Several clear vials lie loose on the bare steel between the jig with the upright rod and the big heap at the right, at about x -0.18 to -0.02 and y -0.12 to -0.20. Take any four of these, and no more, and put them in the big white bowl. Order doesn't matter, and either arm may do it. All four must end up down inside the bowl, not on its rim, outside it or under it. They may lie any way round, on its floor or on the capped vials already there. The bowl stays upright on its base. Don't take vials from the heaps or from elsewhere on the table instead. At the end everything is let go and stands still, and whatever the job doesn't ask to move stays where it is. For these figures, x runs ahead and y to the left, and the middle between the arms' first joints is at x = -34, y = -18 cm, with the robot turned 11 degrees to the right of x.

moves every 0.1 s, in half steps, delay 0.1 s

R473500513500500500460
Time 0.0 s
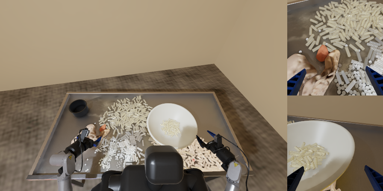C550 R619743357464529588593502537102e615745241 L413745355532557575593497462102e405739249

R445498525500500500460
R440496523500498500460
R439496522499496498460
R432498523498496497466
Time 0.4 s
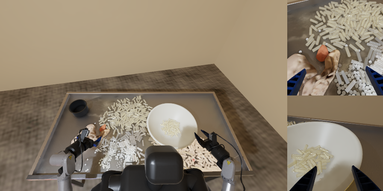C550 R611743361464530588593503537051e614745242 L413745355532557575593497462102e405739249

R426496524499494494481
R424496521493488488494
R424498516488482484500
R422498513486480480500
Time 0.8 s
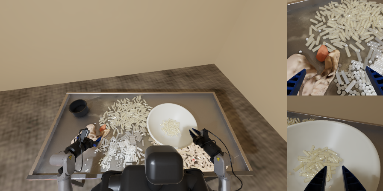C550 R597743365462536585591499541025e618744246 L413745355532557575593497462102e405739249

R424500512486480480500
R423498507487480478500
R423500503487482478500
R421500500488480479500
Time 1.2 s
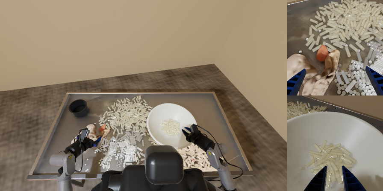C550 R583744367458550576585492552025e628736258 L413745355532557575593497462102e405739249

R422502497486480480500
R427502494486482480500
R425502490488480479500
R427504487487480478500
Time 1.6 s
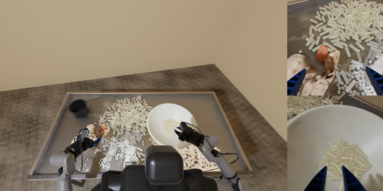C550 R568745366457563564577488563025e634725275 L413745355532557575593497462102e405739249

R429504486487480478500e508404593
R429504481488480479500e496406593
R435506480488482479500
R436508477488482479500
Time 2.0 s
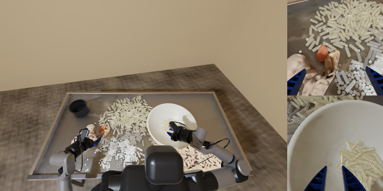C550 R553747362459575551566485574025e634709293 L413745355532557575593497462102e405739249

R430506476488482479500e446472603
R428508472486482480500e439470598
R435508471489482481500
R435512468489480481500
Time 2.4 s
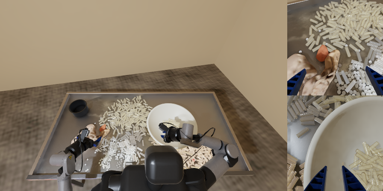C550 R541749356466586539555485582025e624704313 L413745355532557575593497462102e405739249

R436514465486480480500
R439518463486482480500e427444561
R444520463488484479500
R446524462486484480500
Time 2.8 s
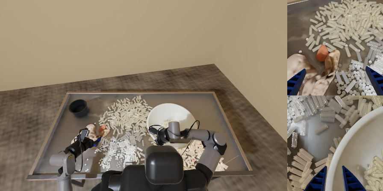C550 R529753349474593526542487590025e609698327 L413745355532557575593497462102e405739249

R447526461486482480500
R452530461486482480500e415466533
R454532460486482480500e412472528
R456536461488484479500
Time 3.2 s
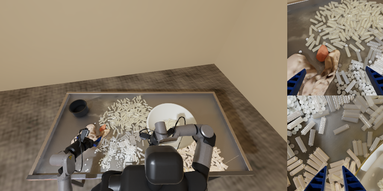C550 R519759340484598513529492595025e592693335 L413745355532557575593497462102e405739249

R456540461488484479500
R474526476493490488500
R483524482492492491500e457476502
R482528481491490489500e452474500
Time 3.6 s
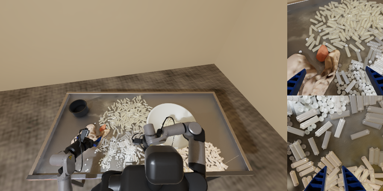C550 R512765333494600504519497598025e577692338 L413745355532557575593497462102e405739249

R481530483495490487500
R489518488496494493500
R492516491
R493518492e484470496
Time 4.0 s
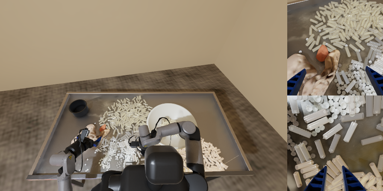C550 R509770330500600500514500599025e570689338 L413745355532557575593497462102e405739249

R491520489e480460493
R497514499
R496512498
R495510496
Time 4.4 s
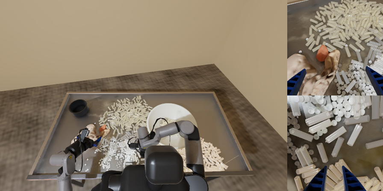C550 R507773328500600499514501599025e567685337 L413745355532557575593497462102e405739249

R495510496e486472492
R495510496e483468491
R499508503
R499506498
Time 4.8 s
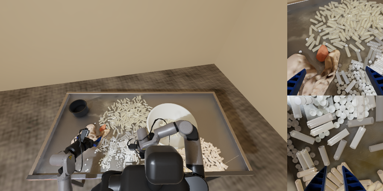C550 R506775327500600499514501599025e565682336 L413745355532557575593497462102e405739249

hold
hold
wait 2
R501516506500514500500
R503530510500530500500
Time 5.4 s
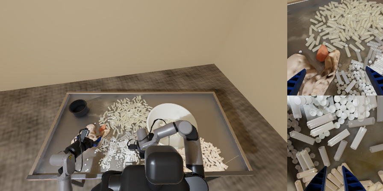C550 R506776327500600500516500599025e565682336 L413745355532557575593497462102e405739249

R508540509500536500500
R507542508500534500500
R506540503499534498500
R503536501499534498500
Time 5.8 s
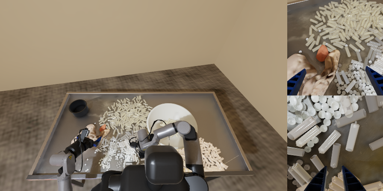C550 R507783329500600500539500592025e564685337 L413745355532557575593497462102e405739249

R502530499500518500500
R502528499
R502522499
R501518497
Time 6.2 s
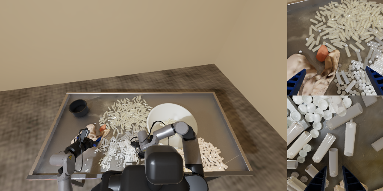C550 R507789329500600501549500587025e563688338 L413745355532557575593497462102e405739249

R500508500497500499476
R502504499497500499476
R500502500500502500488
R502500499500500500488
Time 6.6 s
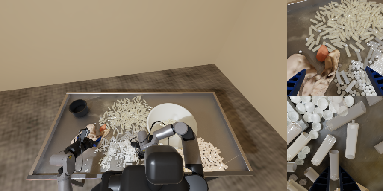C550 R507790330500600500549500587013e563689338 L413745355532557575593497462102e405739249

R501500497500500500488
R501484497
R502468499
R499440503
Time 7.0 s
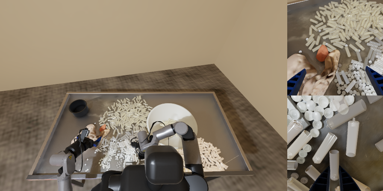C550 R507789329500600499550500587013e563688338 L413745355532557575593497462102e405739249

R498422504
R495446507
R497480506
hold
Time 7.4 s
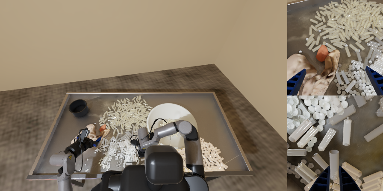C550 R507778329500600500550500587013e566682337 L413745355532557575593497462102e405739249

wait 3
R512476514
R525454523
R535430537
R543416542
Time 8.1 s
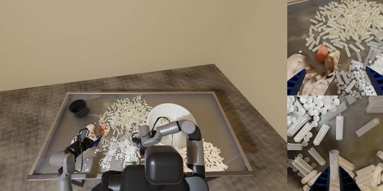C550 R511772332501600499549500587013e570679336 L413745355532557575593497462102e405739249

R548418551
R549426552
R550448550
R548466551e541478483
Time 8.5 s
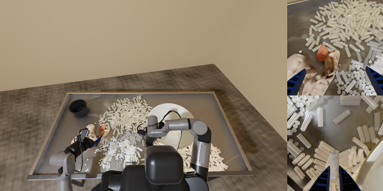C550 R521758341501600500549500587013e581673333 L413745355532557575593497462102e405739249

R551476549e537482483
R533486534
R534496531
R545504541
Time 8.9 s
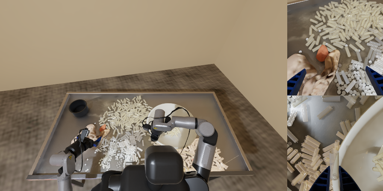C550 R529753349500600500549500587013e588671330 L413745355532557575593497462102e405739249

R556506548
R555514547e525502492
R555522547e521502492
R552524546
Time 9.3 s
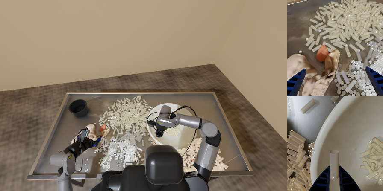C550 R539755358500600500548500588013e593672329 L413745355532557575593497462102e405739249

R548530544
R548538544
R549540541
R547544537
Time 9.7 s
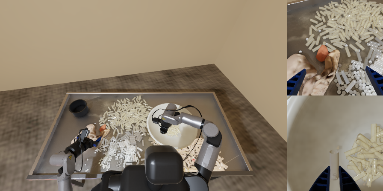C550 R549761367500600500549500587013e597675329 L413745355532557575593497462102e405739249

R544548537e503516505
R544548537e499516505
R539546531
R528546525
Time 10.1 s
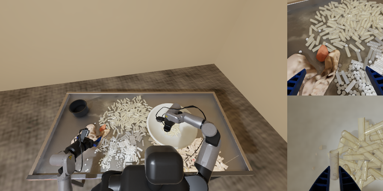C550 R558769374500600500549500587013e598679330 L413745355532557575593497462102e405739249

R516532512
R511526507
R507526508
R506520503499502498514
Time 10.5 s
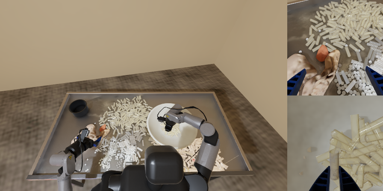C550 R561775377500600500549500587013e598682331 L413745355532557575593497462102e405739249

R503508501500502500512
R500502500500502500510
hold
hold
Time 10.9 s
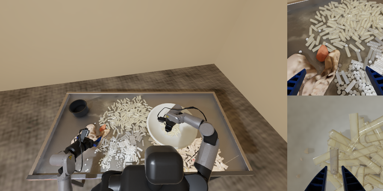C550 R561777378500600500550500586024e598683331 L413745355532557575593497462102e405739249

hold
R500490500
R500478500
R499464503
R499454503
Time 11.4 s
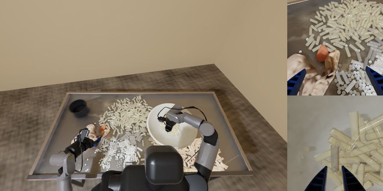C550 R561775377501600499551500586024e598682331 L413745355532557575593497462102e405739249

R498468504
R498486504
hold
hold
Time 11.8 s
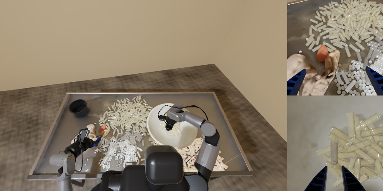C550 R561770377501600500551500586024e598679330 L413745355532557575593497462102e405739249

hold
R477484488
R454470473
R444464468
R446466467
R443466466
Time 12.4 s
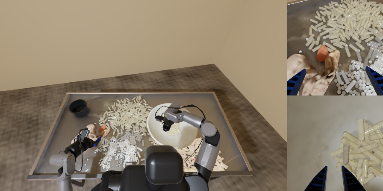C550 R554764372500600500551500586024e596676330 L413745355532557575593497462102e405739249

R440466465
R458476476
R458480476
R449480467
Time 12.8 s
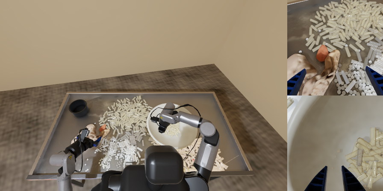C550 R544759367500600500551500586024e592672330 L413745355532557575593497462102e405739249

R437476460
R437482460
R436490461
R438494462
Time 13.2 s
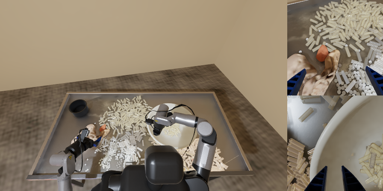C550 R532755359500600500551500586024e586669330 L413745355532557575593497462102e405739249

R438502462
R438510462
R441516462
R446530467
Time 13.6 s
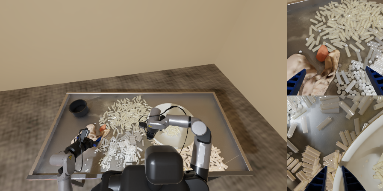C550 R521756352500600500551500586024e578669331 L413745355532557575593497462102e405739249

R449542467e462530515
R457548470e466536517
R463556468
R466560473
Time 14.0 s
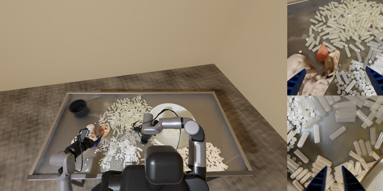C550 R511763346500600501551499586024e570673334 L413745355532557575593497462102e405739249

R473560477
R484540484
R487532489
R486530492
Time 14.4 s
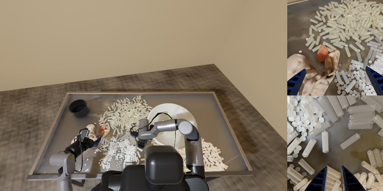C550 R506773343500600500550500586024e564678335 L413745355532557575593497462102e405739249

R487532489e488530507
R488526491e491528508
R489522488
R492516493
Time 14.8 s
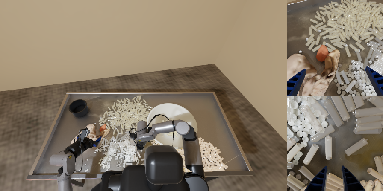C550 R504778341501600500550500586024e562682336 L413745355532557575593497462102e405739249

R493514495
R495514496
R495514496
R495512496
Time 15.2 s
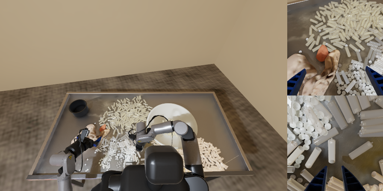C550 R502780340500600500550500586024e560683336 L413745355532557575593497462102e405739249

R495512496
R496510498
R499506498
hold
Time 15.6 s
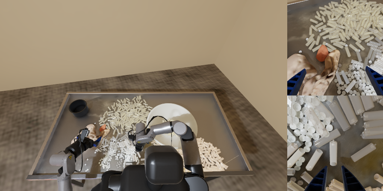C550 R502781340500600500550500586024e559684336 L413745355532557575593497462102e405739249

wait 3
R499520498500502500500
R499536498
R502538496
R501532497
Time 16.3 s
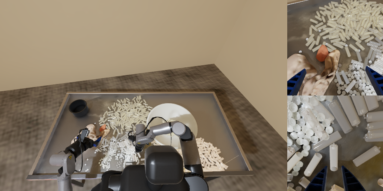C550 R501786340500600500551500586024e559686336 L413745355532557575593497462102e405739249

R499524498
R500518500
R500510500500502500476
R502504499500502500476
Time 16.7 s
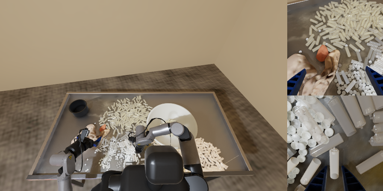C550 R501790339500600500551500586019e558689337 L413745355532557575593497462102e405739249

R500500500500500500488
R500500500500500500488
R500500500500500500488
R502484499
R500466500
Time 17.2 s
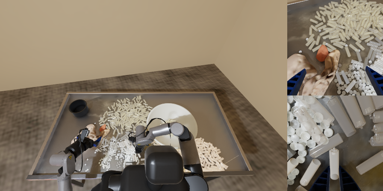C550 R502790339500600500552500585014e558688337 L413745355532557575593497462102e405739249

R499438503
R498422504
R496446505e512480497
R495480503e507498500
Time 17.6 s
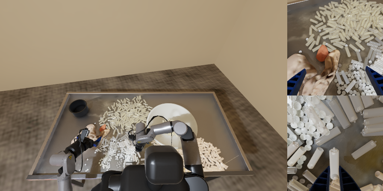C550 R502779339501600500552500585014e560683336 L413745355532557575593497462102e405739249

hold
hold
hold
R512476509500496500490
R524454518500492500490
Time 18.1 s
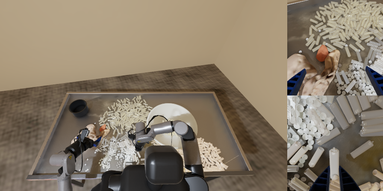C550 R502778339501600500551500586014e561682336 L413745355532557575593497462102e405739249

R535426533501494502490
R541412539501494502490
R546414547501494502490
R547424549501494502490
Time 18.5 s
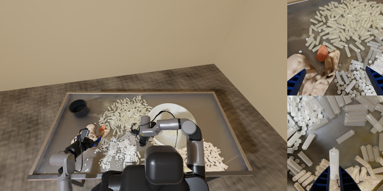C550 R510764345501600499546500589014e569677335 L413745355532557575593497462102e405739249

R551446549501494502490
R551466549501494502490
R553476548500494500490e532482488
R555488547500494500490e529484490
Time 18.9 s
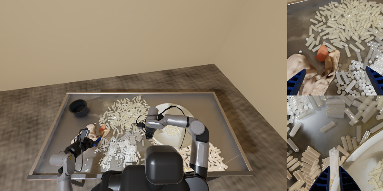C550 R520754354500600499540501591014e578674333 L413745355532557575593497462102e405739249

R558498552502496499490
R555504547502496499490
R554512545500496500490
R557518546500494500490
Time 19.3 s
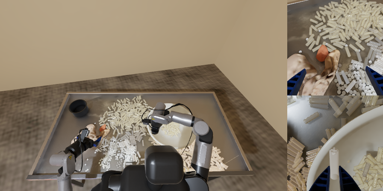C550 R531754364500600500536500593014e583673332 L413745355532557575593497462102e405739249

R556522544500496500490
R552526542500496500490e515504498
R552532542500494500490e511504498
R552532542500494500490
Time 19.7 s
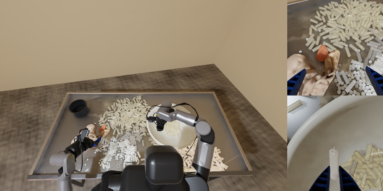C550 R541759372500600500530500595014e588676332 L413745355532557575593497462102e405739249

R549534541500494500490
R551538540500496500490
R548538539500496500490
R544546537500496500490
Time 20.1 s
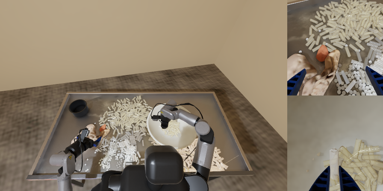C550 R551765380500600500525500597014e590680333 L413745355532557575593497462102e405739249

R539550531500496500490
R532546523499496498490
R521534516
R510530510
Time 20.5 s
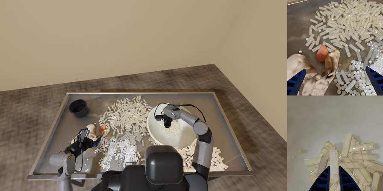C550 R558774386501600500522500598014e590685334 L413745355532557575593497462102e405739249

R506518506500500500514
R504506502500500500512
R501500502500500500509
hold
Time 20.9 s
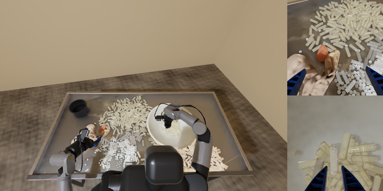C550 R559777387501600500522500598024e590687335 L413745355532557575593497462102e405739249

hold
hold
R500488500
R500476500
R499462503
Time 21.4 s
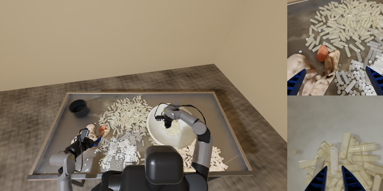C550 R559776387501600499522501598024e590687335 L413745355532557575593497462102e405739249

R499454503
R499468503
R499486503
R498496501
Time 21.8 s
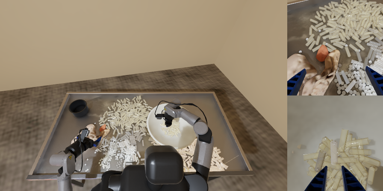C550 R559770387501600499522500598024e590684334 L413745355532557575593497462102e405739249

hold
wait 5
R483488480501496502500
R466476457500494500500
R460470451500492500500
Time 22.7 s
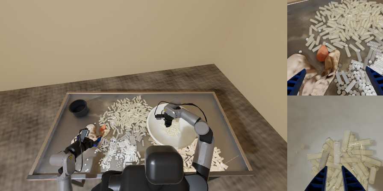C550 R557768384500600500521500598024e591682333 L413745355532557575593497462102e405739249

R459470450500492500500
R460470447500492500500
R459468445500492500500e498460485
R473478465e496468489
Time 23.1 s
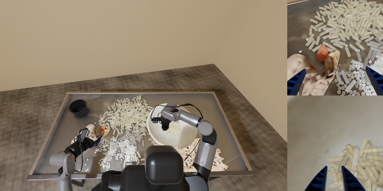C550 R548762374500600499516501599024e592676331 L413745355532557575593497462102e405739249

R474482467502494499500
R467482455502494499500
R456476444500492500500
R473484465
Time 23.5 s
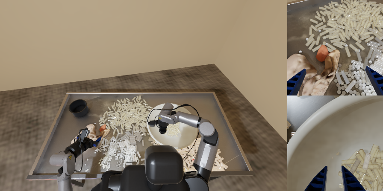C550 R542758365501600500513500599024e591671329 L413745355532557575593497462102e405739249

R472490463500494500500
R462492450500494500500
R452490442500490500500
R452496442500490500500
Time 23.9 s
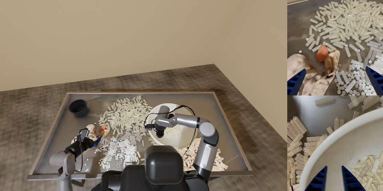C550 R535755356500600499509501600024e589668329 L413745355532557575593497462102e405739249

R452504442500492500500
R455506443500492500500e480508509
R458518443500490500500e479518515
R457532442498490501500
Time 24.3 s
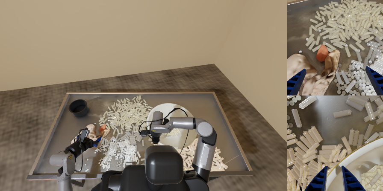C550 R526756346501600500505500600024e584667329 L413745355532557575593497462102e405739249

R461536444498492501500
R465542451500492500500
R467552455500490500500
R471556454499490498500e464540521
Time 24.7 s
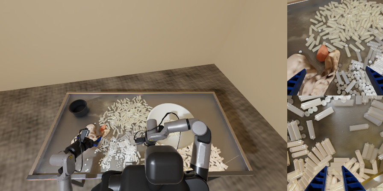C550 R518763336500600501499499600024e577670332 L413745355532557575593497462102e405739249

R474556455499492498500e464546521
R474550455497494499500
R478544462497494499500
R484536472
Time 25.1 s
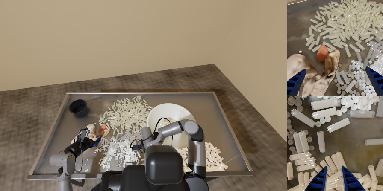C550 R512773328500600501494499600024e570676335 L413745355532557575593497462102e405739249

R492522482
R494518485498496501500
R492520486e490522506
R493522483e488524507
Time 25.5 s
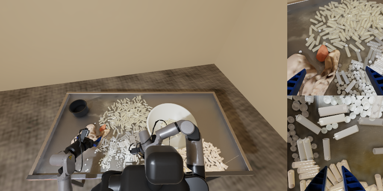C550 R510777325500600501492499600024e567678335 L413745355532557575593497462102e405739249

R493516483499498498500
R495512487
R495512491
R496512493
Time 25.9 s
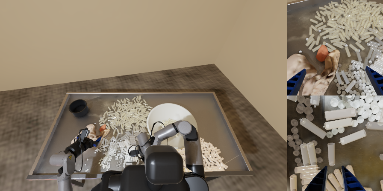C550 R509780323500600500491500600024e564681336 L413745355532557575593497462102e405739249

R496512493498498501500
R496510493
R499508494
R500506496
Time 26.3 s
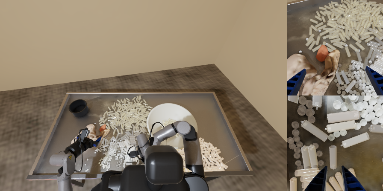C550 R508781322500600500490500599024e563682336 L413745355532557575593497462102e405739249

R501504497
R501504497
R501504497
hold
hold
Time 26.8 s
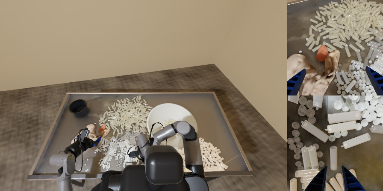C550 R508782322500600500490500600024e563683336 L413745355532557575593497462102e405739249

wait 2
R500518500
R500534500
R502538499
R500534500
R500526500
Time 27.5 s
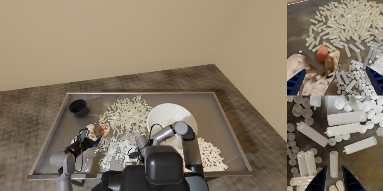C550 R508788321500600500490500599024e562686337 L413745355532557575593497462102e405739249

R502518499
R500508500500500500476
R500502500500500500476
R499500503500500500488
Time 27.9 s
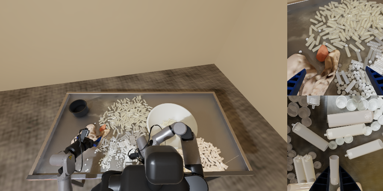C550 R508791321500600500490500599013e561688337 L413745355532557575593497462102e405739249

R499500503500500500488
R498500501500500500488
R498484501
R500466500
R499438505
R498422504
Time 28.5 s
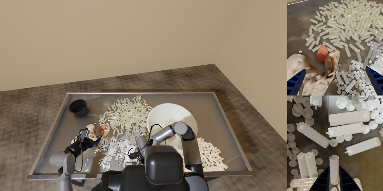C550 R508786321501600499490501599013e562686337 L413745355532557575593497462102e405739249

R496446505e512480497
R498480504e507498500
hold
hold
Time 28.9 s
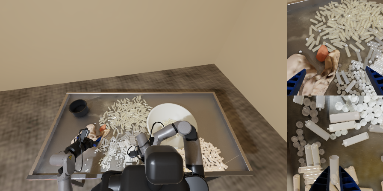C550 R508778321500600500490501599013e565681336 L413745355532557575593497462102e405739249

hold
R527466523500494500490
R554432545500488500490
R558422556503490501490
R552426550503492501490
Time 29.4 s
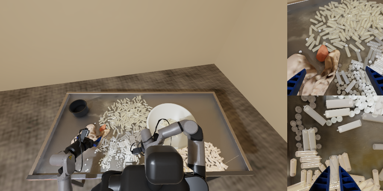C550 R515770326501600499484501599013e573678335 L413745355532557575593497462102e405739249

R552434546503492501490
R553440548501492502490
R553456548501492502490
R551468549501494502490e549478476
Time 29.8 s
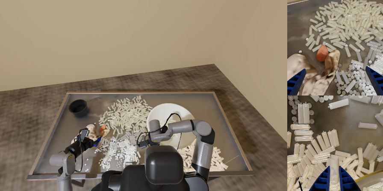C550 R526758336501600500476500597013e586673332 L413745355532557575593497462102e405739249

R554476545500494500490e543478475
R534484531
R536492530502496499490
R547498537500490500490
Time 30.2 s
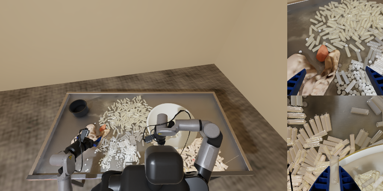C550 R534754343500600500472500596013e594670328 L413745355532557575593497462102e405739249

R557500546500494500490
R557508546500494500490
R557512546500492500490e529500486
R556516541497494499490e522498487
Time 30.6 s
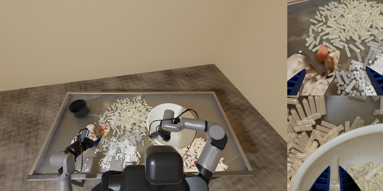C550 R545755352500600500464500593013e601672326 L413745355532557575593497462102e405739249

R556518544500494500490
R554522545500494500490
R554526541500494500490
R551530540500494500490
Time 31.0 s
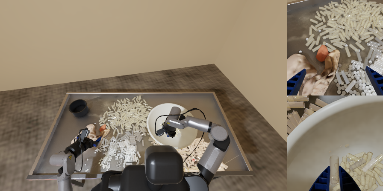C550 R555759360500600500458500591013e605673324 L413745355532557575593497462102e405739249

R554532541500492500490e510508497
R551532540500492500490e506506499
R554532541499494498490
R551534540500492500490
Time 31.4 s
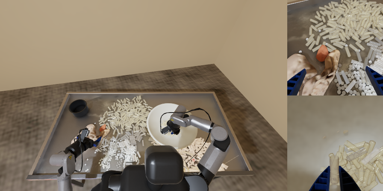C550 R565765368500600500452500588013e608676323 L413745355532557575593497462102e405739249

R549538536500494500490
R540540530500496500490
R533542525499496498490
R517528513
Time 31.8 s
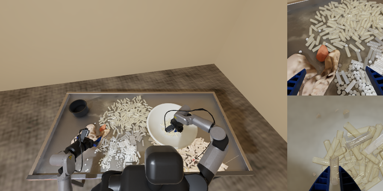C550 R574772375500600500448500585013e609680324 L413745355532557575593497462102e405739249

R509522508
R507522508
R506518503500500500514
R503508501500500500512
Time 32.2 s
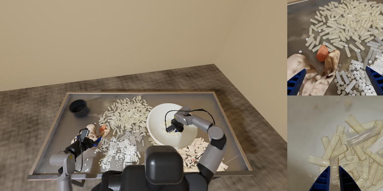C550 R576777377501600500447500585014e608683325 L413745355532557575593497462102e405739249

R501502502500500500509
hold
hold
hold
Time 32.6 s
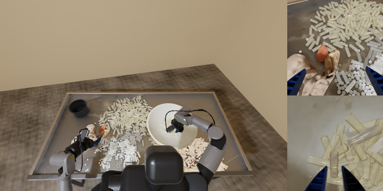C550 R577777377501600500447500585024e608683325 L413745355532557575593497462102e405739249

R500488500
R500476500
R501460502
R499452503
R498468504
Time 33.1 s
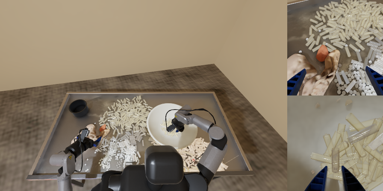C550 R577773377501600499447501585024e608682325 L413745355532557575593497462102e405739249

R498486504
hold
hold
hold
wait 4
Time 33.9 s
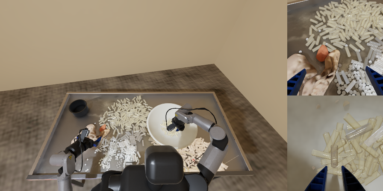C550 R577770377501600500447500585024e609680324 L413745355532557575593497462102e405739249

R478490483500496500500
R457478465500492500500
R450476462500490500500
R450476462500492500500
R446474459500492500500
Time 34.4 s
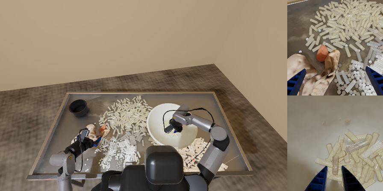C550 R569766371501600500444500583024e608677323 L413745355532557575593497462102e405739249

R443472457500490500500
R463484473500492500500
R463486473500492500500
R456482463500494500500
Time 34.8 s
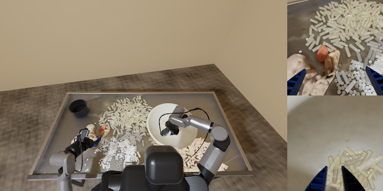C550 R560761365500600500440500580024e606674323 L413745355532557575593497462102e405739249

R442476455500490500500e478472501
R465486472500492500500e484480500
R466490473502492499500
R455490462500494500500
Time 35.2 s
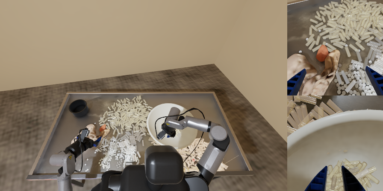C550 R552758358500600500436500577024e603670323 L413745355532557575593497462102e405739249

R442486455500490500500
R440490456500490500500
R439496455500490500500
R443498457500490500500
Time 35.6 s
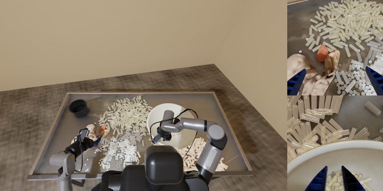C550 R541756350500600500433500574024e598668325 L413745355532557575593497462102e405739249

R444504456500490500500e464508518
R442510453500490500500e462512522
R444514452498490501500
R446520455500490500500
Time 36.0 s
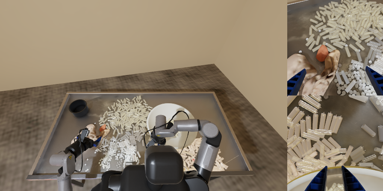C550 R530756341500600500429500570024e590668328 L413745355532557575593497462102e405739249

R447528457500490500500
R450530457499490498500
R451532459500490500500
R451538459500490500500e448532521
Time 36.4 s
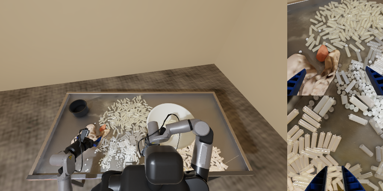C550 R520761333500600500425500566024e580669331 L413745355532557575593497462102e405739249

R456540461499490498500e449538520
R453540455497490499500
R450540457498492501500
R454540460498492501500
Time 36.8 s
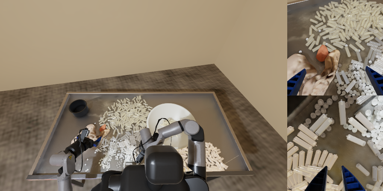C550 R510768326500600501421500561024e569675334 L413745355532557575593497462102e405739249

R457540462499492498500
R460538463499492498500
R465532467500492500500e455534503
R472526475e466532501
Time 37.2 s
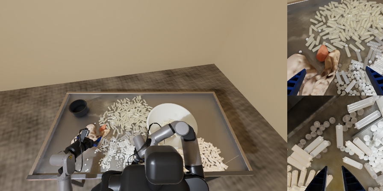C550 R501776319500600501417500556024e558679334 L413745355532557575593497462102e405739249

R483516482
R485512486497498499500
R485514486498496501500
R486514485
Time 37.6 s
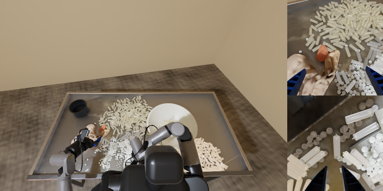C550 R497778316500600500416500555024e553682334 L413745355532557575593497462102e405739249

R490512487
R491512489
R492510491499498498500
R493510492
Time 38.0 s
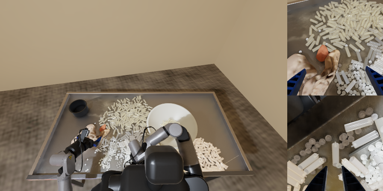C550 R495780314500600500416500554024e550684334 L413745355532557575593497462102e405739249

R493508492
R493508492
R495508496
R499506498
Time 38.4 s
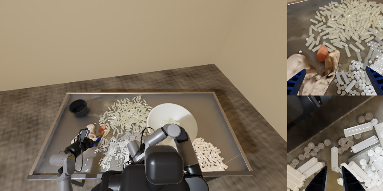C550 R494781313500600500415500553024e548685334 L413745355532557575593497462102e405739249

hold
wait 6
R500516500
R498534501
R500538500
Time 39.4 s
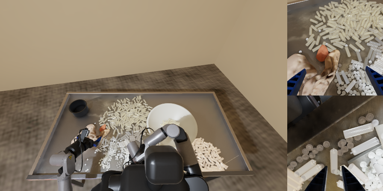C550 R493784313500600500415500553024e548686334 L413745355532557575593497462102e405739249

R502532499
R503524501
R503518501
R500508500500500500477
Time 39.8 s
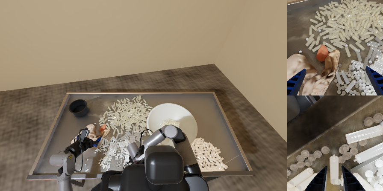C550 R494790313500600500415500553024e546689334 L413745355532557575593497462102e405739249

R500502500500498500477
R498500501500500500488
R500500500500500500488
R500500500500500500488
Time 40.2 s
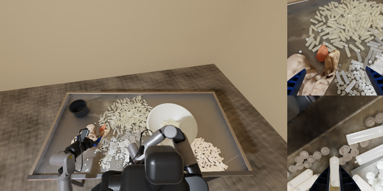C550 R494791313500600500415500553013e546689334 L413745355532557575593497462102e405739249

R500484500
R500466500
R499438503
R498422504
R496448505
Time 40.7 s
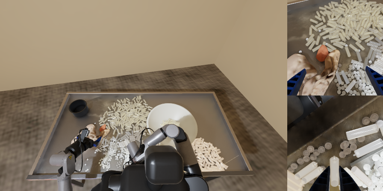C550 R494783312501600499415501553013e548686334 L413745355532557575593497462102e405739249

R496480505
hold
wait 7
R519484517
R539470535
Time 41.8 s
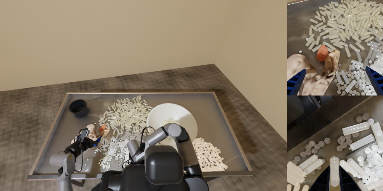C550 R494778313501600500415501552013e550682333 L413745355532557575593497462102e405739249

R544466544
R545466541
R545466541
R546464543
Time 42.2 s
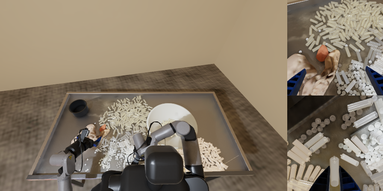C550 R503771322501600500415500552013e561679335 L413745355532557575593497462102e405739249

R533476529
R532476532
R542470536
R547464545
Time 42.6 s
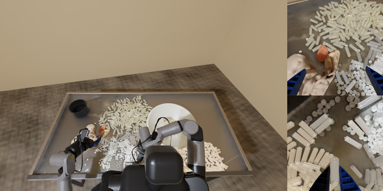C550 R511765329501600500415501552013e571676335 L413745355532557575593497462102e405739249

R532474532e537476488
R533478534e536478486
R541474543
R550472550
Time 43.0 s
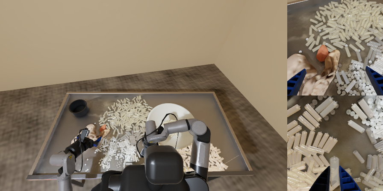C550 R518759336500600500414500552013e580672333 L413745355532557575593497462102e405739249

R531484530
R532490532
R545490541
R552490550e539492484
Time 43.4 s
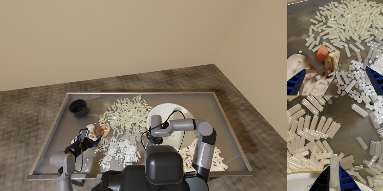C550 R526755344500600500414500551013e587671331 L413745355532557575593497462102e405739249

R551498549e535492484
R553502552
R551506549
R553514548
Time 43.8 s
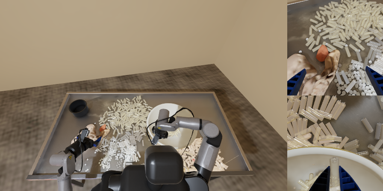C550 R536754354500600500414500552013e594671328 L413745355532557575593497462102e405739249

R553518548
R552520546
R551524544e515504494
R552530546e511504496
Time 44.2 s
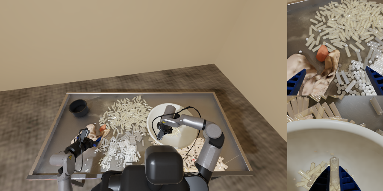C550 R546757363500600500414500552013e599674328 L413745355532557575593497462102e405739249

R552528546
R549528545
R552532546
R549532545
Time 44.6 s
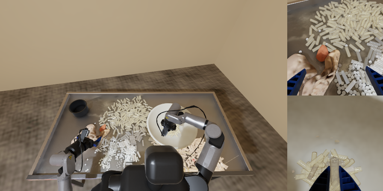C550 R556762372500600500414500551013e601676327 L413745355532557575593497462102e405739249

R548534544
R548538544e498518508
R546540540e495518507
R540542532
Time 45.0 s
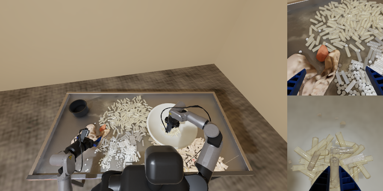C550 R565768382500600500415500552013e601680329 L413745355532557575593497462102e405739249

R531546526
R522542517
R515534510
R506520503500500500514
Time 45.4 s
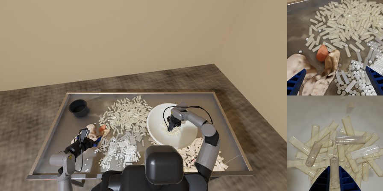C550 R571775387500600500415500553013e600684330 L413745355532557575593497462102e405739249

R503510501500500500512
R500504500500500500509
R502504499
R502504499
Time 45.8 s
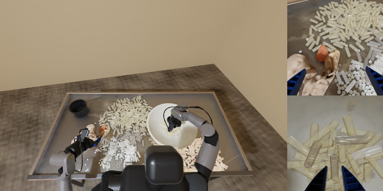C550 R571777387500600500415500553024e600685331 L413745355532557575593497462102e405739249

R502504499
R502484499
R502462499
R498434501
R497418502
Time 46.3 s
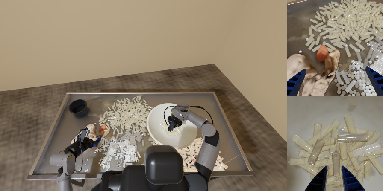C550 R572772386500600500415501553024e600683330 L413745355532557575593497462102e405739249

R496408505
R499406505
R497440506
R499476505
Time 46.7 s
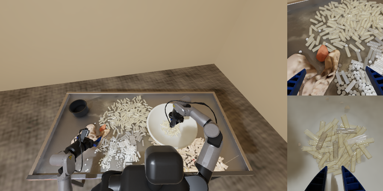C550 R571756386500600500415500553024e600677328 L413745355532557575593497462102e405739249

hold
hold
hold
hold
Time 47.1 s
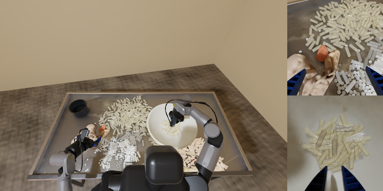C550 R571755387500600500415500553024e600676328 L413745355532557575593497462102e405739249

hold
hold
hold
hold
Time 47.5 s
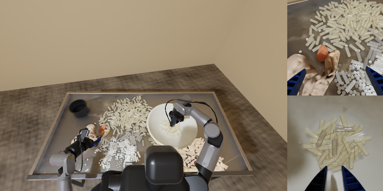C550 R571755387500600500415500553024e600676328 L413745355532557575593497462102e405739249

hold
hold
hold
hold
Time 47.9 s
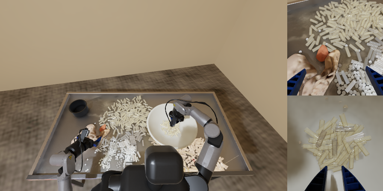C550 R571755387500600500415500553024e600676328 L413745355532557575593497462102e405739249

done
